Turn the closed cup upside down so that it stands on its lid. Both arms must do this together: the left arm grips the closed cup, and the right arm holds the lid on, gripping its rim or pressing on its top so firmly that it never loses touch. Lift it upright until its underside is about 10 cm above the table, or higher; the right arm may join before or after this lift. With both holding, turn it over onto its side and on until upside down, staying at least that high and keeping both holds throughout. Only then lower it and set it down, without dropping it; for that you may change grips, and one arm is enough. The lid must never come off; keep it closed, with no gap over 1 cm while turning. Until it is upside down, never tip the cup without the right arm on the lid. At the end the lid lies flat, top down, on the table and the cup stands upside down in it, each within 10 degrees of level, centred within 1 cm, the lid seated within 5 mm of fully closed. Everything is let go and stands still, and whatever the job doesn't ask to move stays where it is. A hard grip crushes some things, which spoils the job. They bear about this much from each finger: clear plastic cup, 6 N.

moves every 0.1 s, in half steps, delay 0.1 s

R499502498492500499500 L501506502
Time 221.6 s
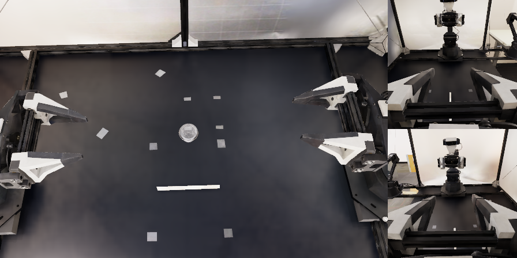C563 R542613314400493496496502600058 L460620308600502502502501400058

R497504500484498500500 L504510505
R493512498462498499500 L506522510500496503500
R487516498446496499500 L509534516502496506500
R485526498425494496500 L516550521501494507500
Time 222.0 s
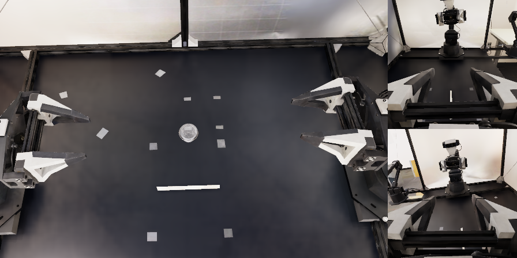C563 R541614314400492497495523597058 L461624309600504503503500400058

R482528495414492498500 L521562530502492509500
R480530496408494498500 L527572534501490510500
R480530496408494498500 L530580540499490511500
R482530495405492498500 L534586542499488511500
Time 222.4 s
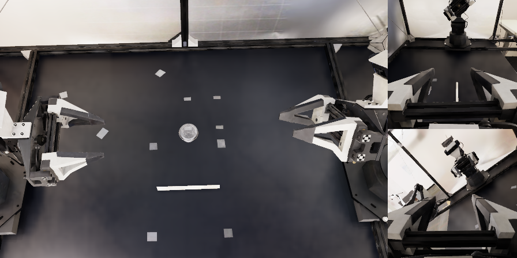C563 R538620313400491497492574566058 L466637315599512509509500400058

R482528495406492499500 L535584544499488511500
R482530495409492500500 L537584542499490511500
R482530495409490500500 L538580544499488511500
R482528495409490500500 L544574547501488510500
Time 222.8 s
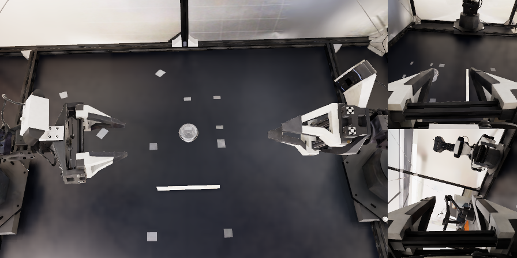C563 R534625312401490497490599508058 L472655323596522516517500401058

R483528496411490498500 L547570544499488508500
R482528500411492498500 L551568546501488507500
R483528502408492498500 L554566546501488507500
R484528500408492498500 L548558543500490506500
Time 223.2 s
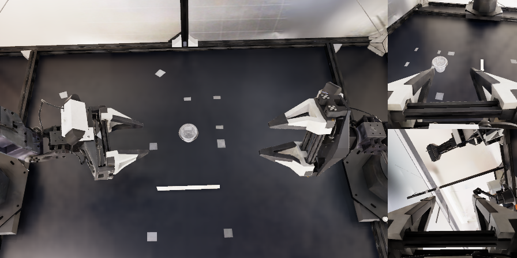C563 R531630311401490496493585448058 L480670331592530523524501403058

R484528500409492500500 L545550540498490504500
R486524502421494500500 L539536532500492503500
R489520502431494500500 L534524526501494502500
R493514501453496501500 L526510517
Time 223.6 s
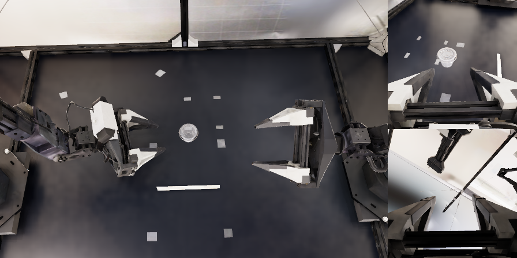C563 R528635310401489496498546411058 L486681336589536527529500404058

R497508503472498501500 L517502514502498499500
R500504503487500501500 L514490509
R501500504 L508486506
R501498504 L505482503
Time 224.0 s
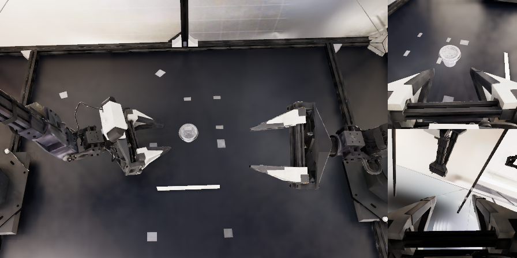C563 R527636310401489496500534406058 L487683338588537528530500405058

R503498503 L506484500
R503496503 L506482500
R503498503 L507482502
R501496504 L506482500
R501496504 L503484500
R501496502 L503488500
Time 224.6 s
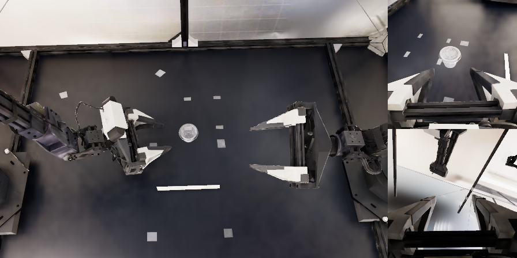C563 R527636311401489497499534406058 L488682338589536528530500405058

L503492500
L502496499
L502496499
hold
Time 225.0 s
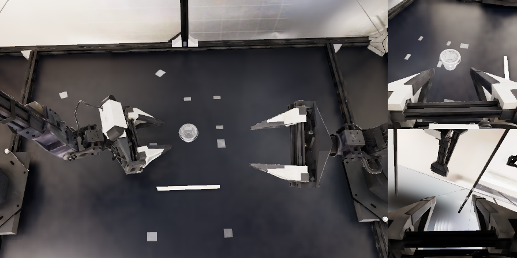C563 R527636311401489497499534406058 L488681338589535528530501405058

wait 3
L501508502
L503516503
L511532506
L518548511500498500500
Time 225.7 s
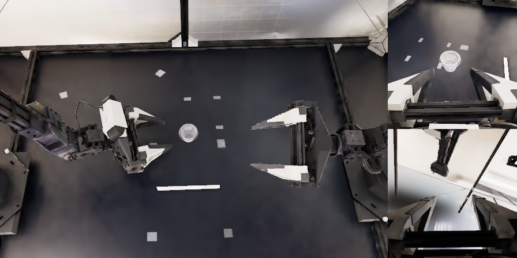C563 R527636311401489497499534406058 L489682339590534528530501405058

L527550516
L530544516
L525536513
L522528513
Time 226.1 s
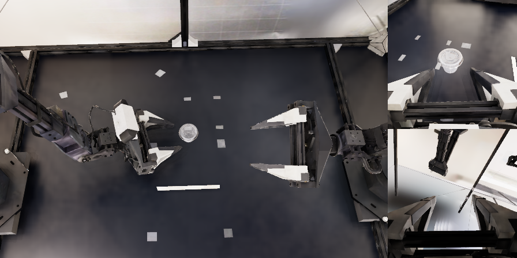C563 R527636311401489497499534406058 L495689341590533529530501405058

L519522513
L518520511
L514520509
L512520508
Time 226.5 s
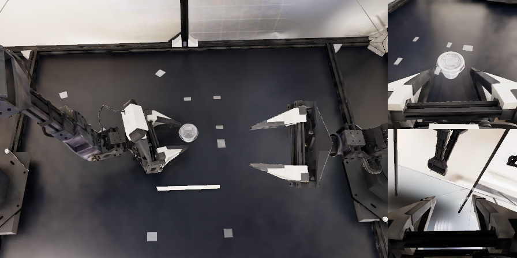C563 R527636311401489497499534406058 L499690342590533529530501405058

L507518508
L507518508
L507520505
L507518505
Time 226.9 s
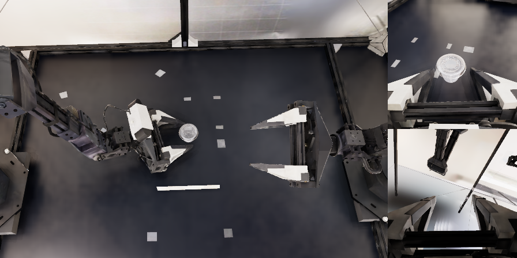C563 R527636311401489497499534406058 L501691343590533529530501405058

L503514503
L500512503
L497512503
L496514501
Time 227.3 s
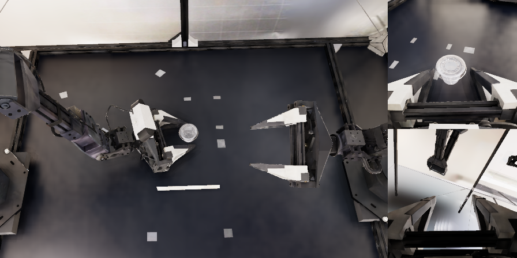C563 R527636311401489497499534406058 L502692343590533529530501405058

L496512501
L497512503
L497508503
L498506501
hold
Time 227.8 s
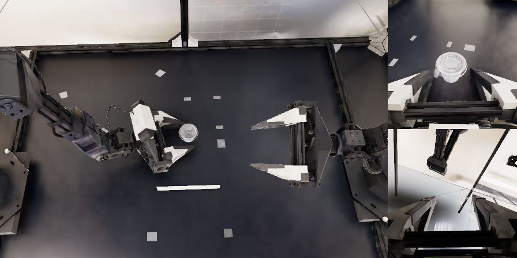C563 R527636311401489497499534406058 L501693343589534529531501405058

hold
hold
hold
L499500498500500503473
L499500498498500501473
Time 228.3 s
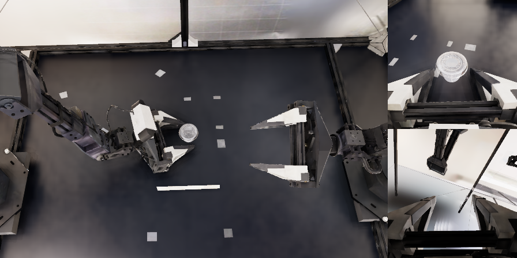C563 R527636311401489497499534406058 L501694343589535529531501405041

L502498499500500500484
L502494499
L500494500
hold
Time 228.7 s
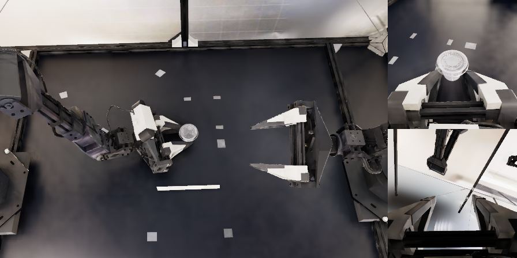C563 R527636311401489497499534406058 L501694343589536529531501405033

L501496502
R497500500498500501500 L500486500
R496502501497500503500 L500478500500502500500
R489506502491498505500 L499452493500506500500
R484508503488498508500 L498436486500510500500
R479506503488498511500 L495426476500510500500
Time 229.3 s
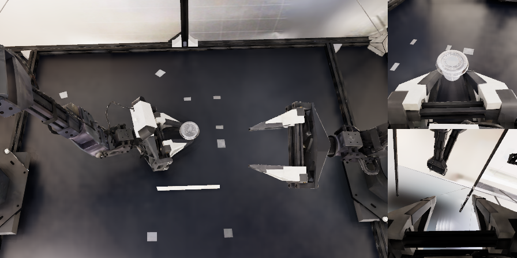C563 R526637310401487496500530405058 L502687342590535526528501404033

R474500507486500512500 L494426468500510500500
R477498510489500509500 L495440467498510501500
R478498508489500512500 L496444456498512501500
R475500511489500512500 L495444449500512503500
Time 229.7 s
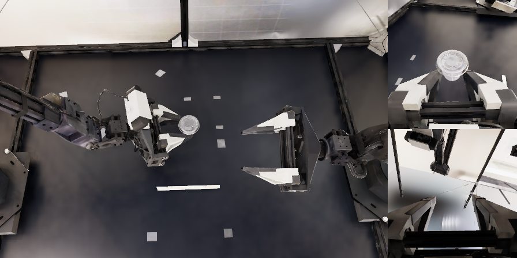C563 R523639310402482496500523403059 L501674338591534522523501403033

R478498508489500512500 L496450450500512503500
R478500508488500511500 L497452444498512501500
R477500510488500511500 L495450443498512501500
R478498508488500511500 L495456446500510503500
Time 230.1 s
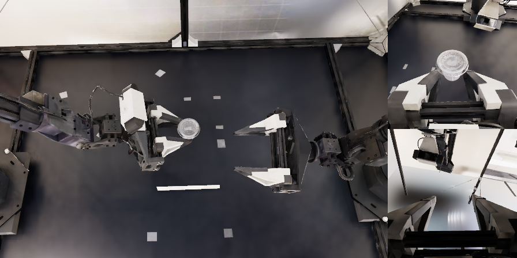C563 R520640310403476496501516401058 L501664330593534516517501401033

R478500511488500511500 L495456443498510501500
R479500510488500511500 L495460443500510503500
R479500510491500511500 L496462447501510502500
R487496509494500508500 L497480463501508502500
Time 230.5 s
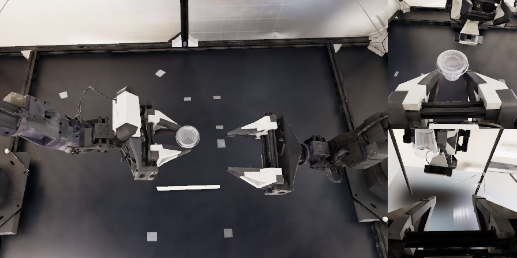C563 R517641310404472496501510400058 L501656321593535511511501401033

R489496509494500508500 L499484469498506501500
R489496509494500508500 L499484472500506503500
R489496509495500507500 L499484469501506502500
R489494509494500505500 L502484472
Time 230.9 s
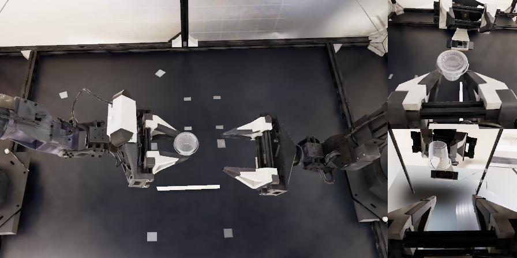C563 R515642311405469496502507400058 L500653316593535508508501400033

R491494511495502504500 L504488478500504500500
R492496509497502505500 L504488480
R494494508497502505500 L505486482500504500500
R494494508495500504500 L506488479
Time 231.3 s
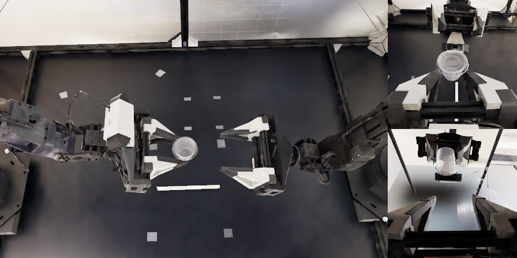C563 R514642311406467496503505400058 L500651313593536507507500400033

R492494509495500504500 L507486481
R494494508 L508490485500504500500
R495494507 L506492489
R497492508 L508494493
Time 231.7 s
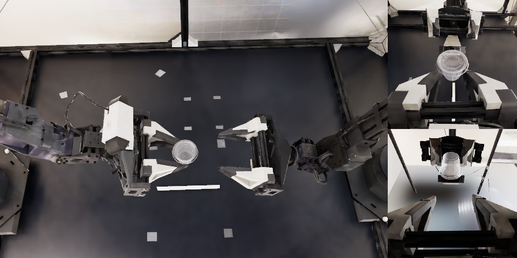C563 R514642311406467496503504400058 L500650311593536505505501400033

R497494508 L506496495
R497494508 L507496496
R498496507 L506498495
R498494504 L505498496
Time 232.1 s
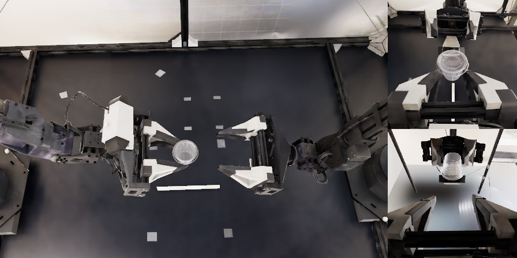C563 R513641312406466496503503400058 L500649311593536505505501400033

L502500496
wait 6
L500506500
hold
hold
hold
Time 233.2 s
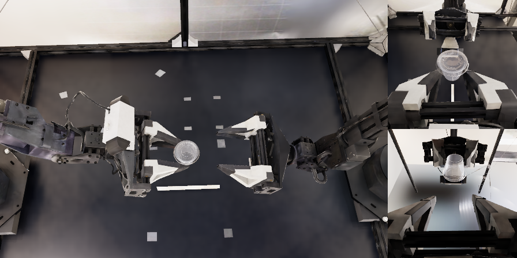C563 R513641312406466497503503400058 L500649311593536505505501400033

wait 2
R492502499
R484502500
R466506498
R454514495
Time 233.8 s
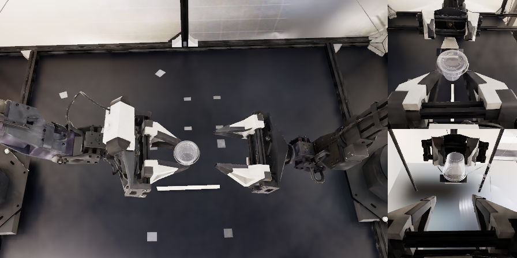C563 R511640312407465497502503400058 L500649311593536505505501400033

R445516495
R444514493
R454512495
R465510493
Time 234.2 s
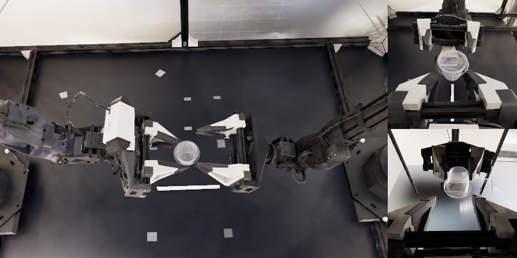C563 R502641312406465497502503400058 L500649311593536505505501400033

R481510490
R491508492
R496508493
R499508493
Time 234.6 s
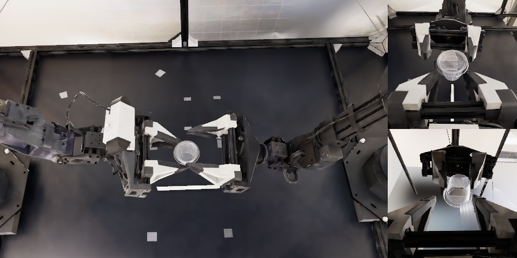C563 R499641312406465497502503400058 L500649311593536505505500400033

R499508493
R499508493
R499506493
R499504493
R499502496
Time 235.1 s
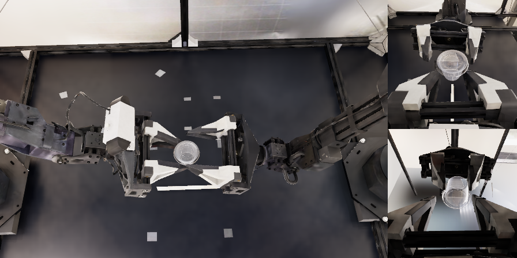C563 R499642312406466497502503400058 L500649311593536505505500400033

hold
hold
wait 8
R500500500500500500495
R500502497500500500495
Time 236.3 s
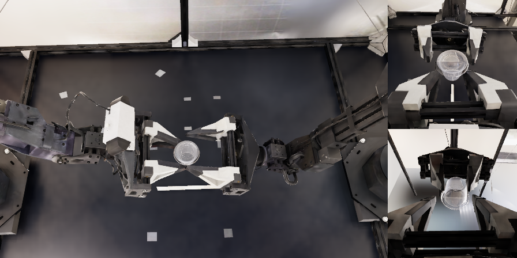C563 R499642311406466497502503400057 L500649311593535505505500400033

R500500497500500500495
R500500497500500500495
R500500497500500500495
R500500497500500500495
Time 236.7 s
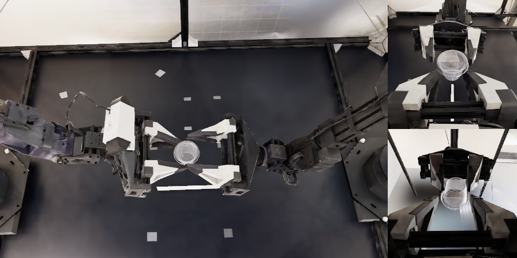C563 R499642311406466497502503400048 L500649311593535505505500400033

R500500497500500500495
R500500500500500500495
R501500502500500500495
R501500502500500500495
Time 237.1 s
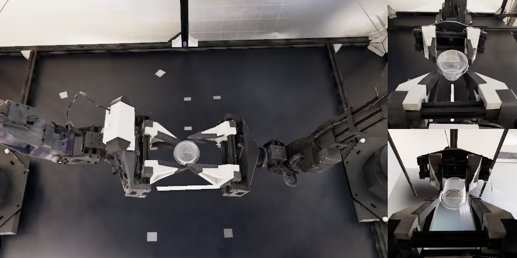C563 R499642311406466497502503400046 L500649311593535505505500400033

R504500499503502500495 L497508500503502500500
R506500498506502498509 L492518499505502503500
R506502498513504497500 L493518501513504502500
R506502498519506494500 L493516501520506501500
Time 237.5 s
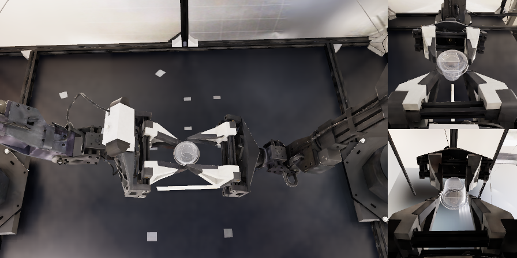C563 R499643310406467497501507400046 L500650311593535505503504400033

R506498495527510495500 L494510500527510498500
R506498492534512494500 L494506500533512495500
R506496492543514492500 L496506498543514494500
R506498492550514491500 L494508500549516492500
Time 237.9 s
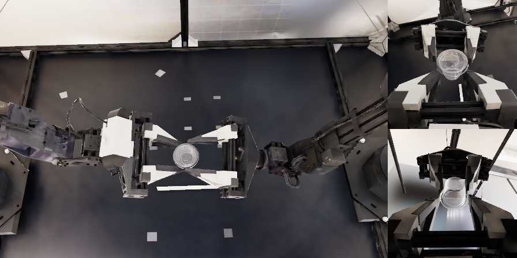C563 R499644309404471497495528404046 L500650311595532505496526403033

R503500492559514488500 L495508497557516490500
R503502492563516487500 L494506500562516489500
R503502495566516487500 L494504500566516487500
R502502493568514486500 L495504497567516489500
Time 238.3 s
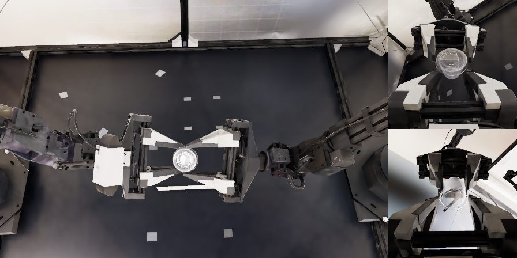C563 R498645307402479496490563423046 L500650311597523505490561422032

R500500497569512488500 L496504498569512488500
R497496497570512489500 L494506500569510488500
R497498500570510489500 L493506498569510488500
R498498501570508489500 L493508495567508489500
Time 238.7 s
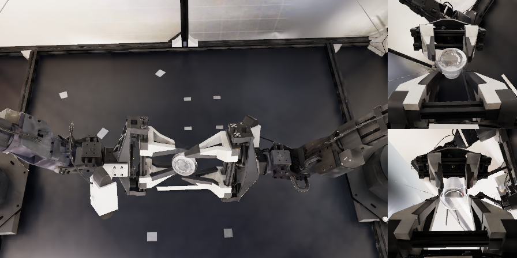C563 R498647305401491495494593465046 L500650311599511506492593464032

R497496503572506491500 L493508495567506489500
R498498504572506491500 L493508495567506489500
R498496507572504491500 L493508495567504489500
R498496513572502491500 L492508497570502489500
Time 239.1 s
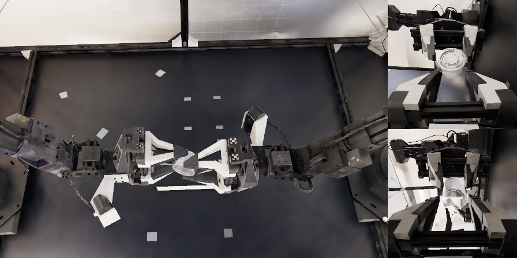C563 R498650305400501495500600505046 L500649311600502505498600503032

R498494515570500492500 L497504500569498488500
R497494518570500492500 L500498503569496485500
R499492520572496491500 L500500503568494486500
R497490521572494491500 L498500504568492486500
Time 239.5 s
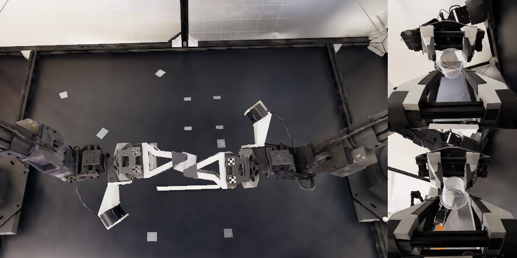C563 R498652306401511495507587549046 L500649311599491505505587548032

R498486523570494492500 L498500504568490486500
R497486524570492492500 L498502507569488488500
R496484522568490493500 L500498506566486487500
R497482524567488492500 L498500507566484487500
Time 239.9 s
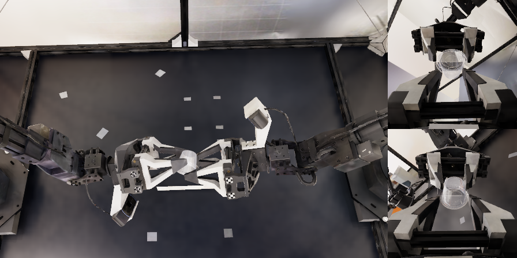C563 R499654308403522495508555583046 L500649311598481505507556582032

R497482521563486493500 L498500507560484487500
R496480520556486494500 L498500507555484490500
R496478517547488496500 L498500507546486492500
R495476518543490497500 L498500507540486491500
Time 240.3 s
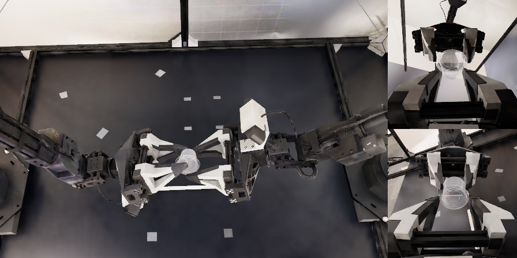C563 R500654310405531495502521598046 L500648311596472505502523597032

R495476515534492499500 L498500507532488494500
R493476514527492500500 L498498510526490493500
R494478511518494503500 L498498507519492497500
R494480511513498502500 L498496507511494498500
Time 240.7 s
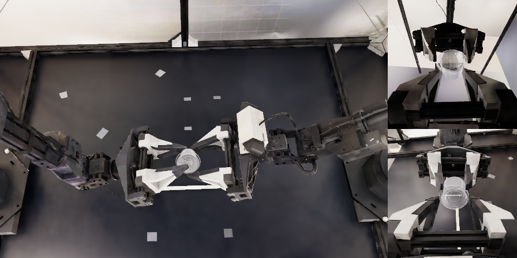C563 R500654311406535495496502600046 L500648311595468505497504600032

R495484504505498503500 L501494504506496498500
R498488501 L501492502
R497486503 L503492500
R497490503 L501492502
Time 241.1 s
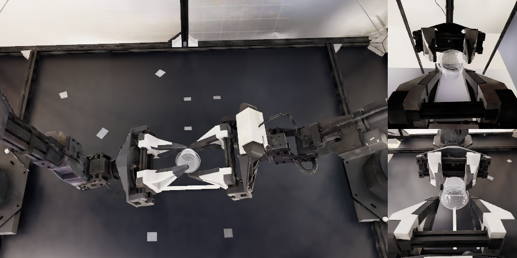C563 R500654311406535495495501600046 L500648311594468505496503600032

R497488503 L500494503
R498488501 L500494503
R497488503 L500494503
R497490503 L500494503
R497490503 L500494503
R498490501 L500494503
R498490501 L500494503
R498492501 L498494501
R498494501
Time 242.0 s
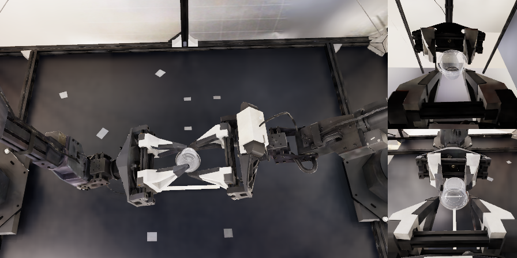C563 R500653311406534495495501600046 L500647311594467505495502600032

hold
hold
R497496500
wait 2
L499502498500502500512
L500502500500502500512
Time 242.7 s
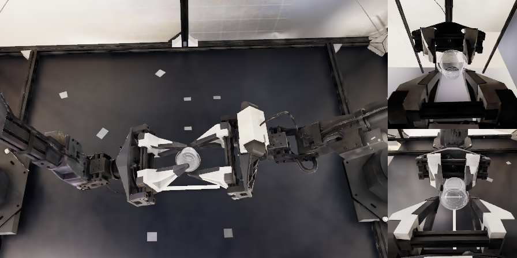C563 R499652312406533495495501600046 L500647311594467505495502600037

L499500498500502500507
R503508500
R503508500
R503508500
R506516500 L493498501
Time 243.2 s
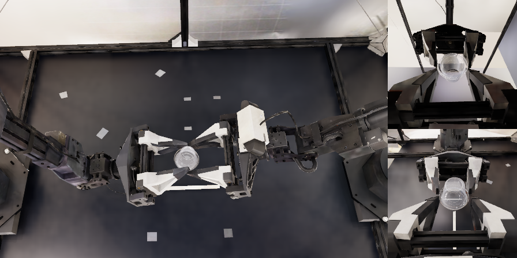C563 R499652311406532495495501600046 L500647311594467505496502600044

R508526501 L487494501500500503500
R511556501 L469486501500500506500
R516586500 L453478498499500508500
R513606499502500493500 L445476498499500511500
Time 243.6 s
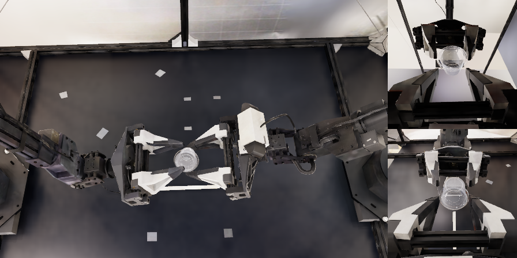C563 R499659312405531495495500600046 L495645311596471505496502600044

R510616499502500493500 L439478497499500511500
R507620499500500494500 L439484497498500513500
R507620499500500494500 L441488496498500513500
R509612498500500494500 L455492497499500511500
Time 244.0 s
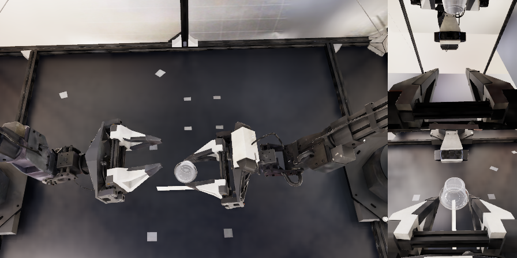C563 R498675312405532496496500600046 L486641311597477505495502600044

R506600498 L468496496499500508500
R503572497 L483502496
R503552497 L493504495
R503528497 L498506494
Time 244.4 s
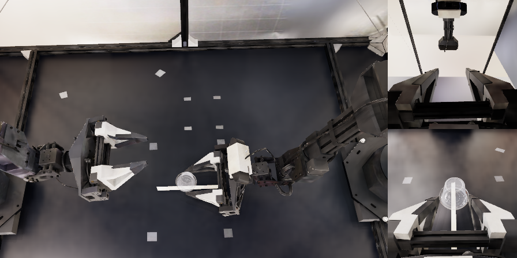C563 R498689312406533496496500600046 L482640311598480506495503600044

R506518500 L499504496
R507512499 L499506496
R507510499 L499506496
R507508496 L499504496
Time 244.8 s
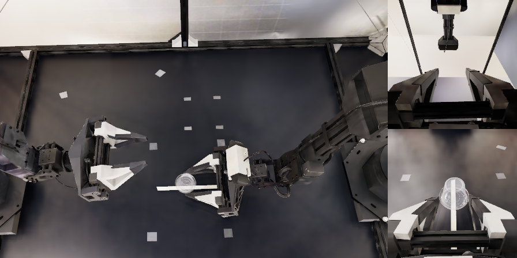C563 R498689312406533496496500600046 L482640311598480506495503600044

R507508496 L499506496
R507508499 L500504497
R504506499
R504506499
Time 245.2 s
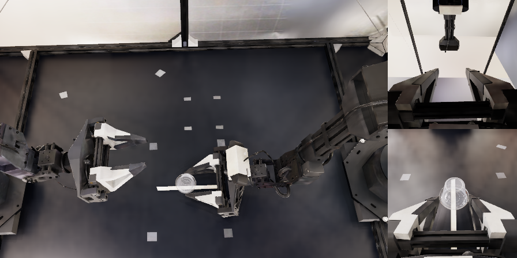C563 R498690312406533496496500600046 L482640310598480505495503600044

R506506498
R504502499
R504502499
R504502499
hold
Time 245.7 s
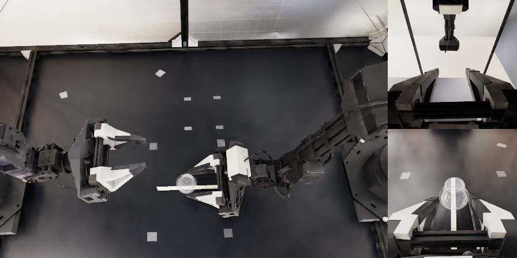C563 R499690312406534496496500600046 L482641310598480505495503600044

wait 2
R499504498
R499510498
R500516500
R497514500
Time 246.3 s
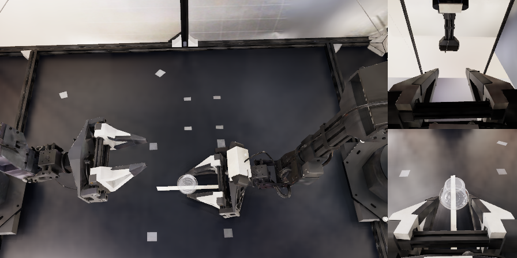C563 R499692312406534496496500600046 L482641310598480505495503600044

R496514498
R494514500
R492512499
R500500500
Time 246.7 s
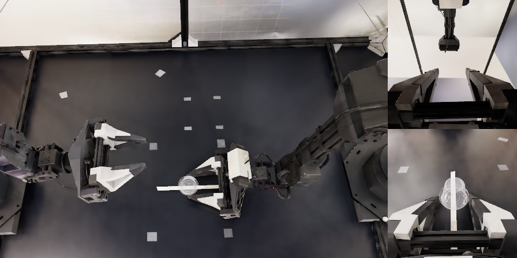C563 R499694312406533496496501600046 L482641310598480505495503600044

R500500500500500500500
R500500500
hold
hold
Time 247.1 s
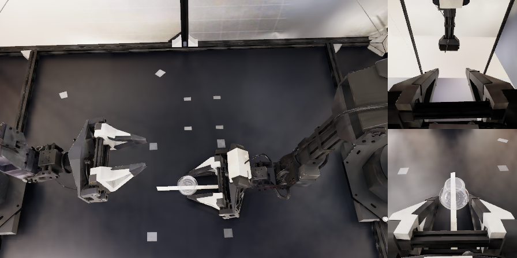C563 R499694312406533496496501600046 L482641310598480505495503600044

R500500500500500500514
R501500502500500500513
R500500500500500500507
hold
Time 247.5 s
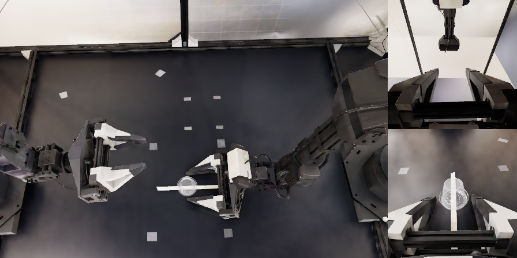C563 R499694312406533496496501600057 L482641310598480505495503600044

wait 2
R510496499
R520490501
R537476500
R548464500
R554452504501500502500
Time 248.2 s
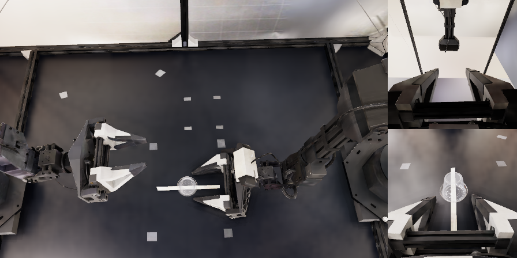C563 R507691312406535496496501600057 L482641310598480505495503600044

R554446501
R541456501
R533468501
R517482498
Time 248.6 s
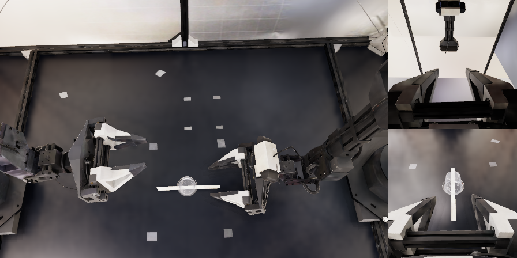C563 R514685312406535496496501600057 L482641310598480505495503600044

R504488499
R499492498
R500494497
R500494497
R499492498
R499494498
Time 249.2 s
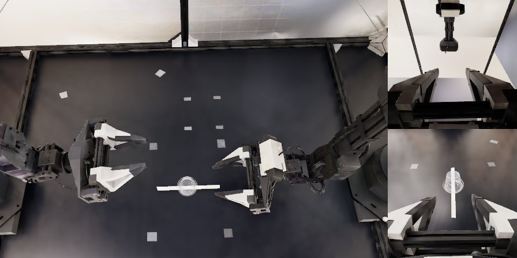C563 R514684312406534496496501600057 L482641310598480505495503600044

hold
hold
hold
hold
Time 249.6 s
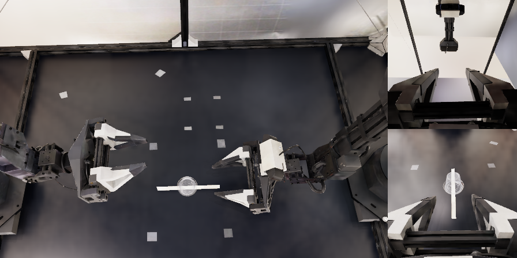C563 R514684312406534496496501600057 L482641310598480505495503600044

hold
hold
hold
hold
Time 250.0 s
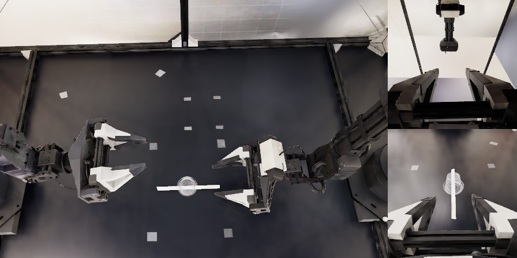C563 R514684312406534496496501600057 L482641310598480505495503600044

hold
hold
hold
hold
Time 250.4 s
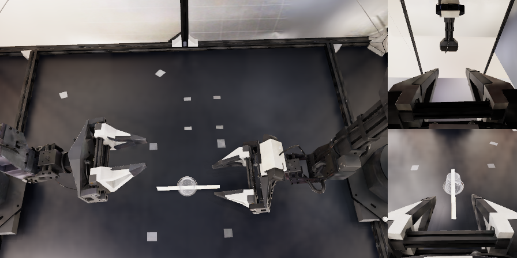C563 R514684312406534496496501600057 L482641310598480505495503600044

done
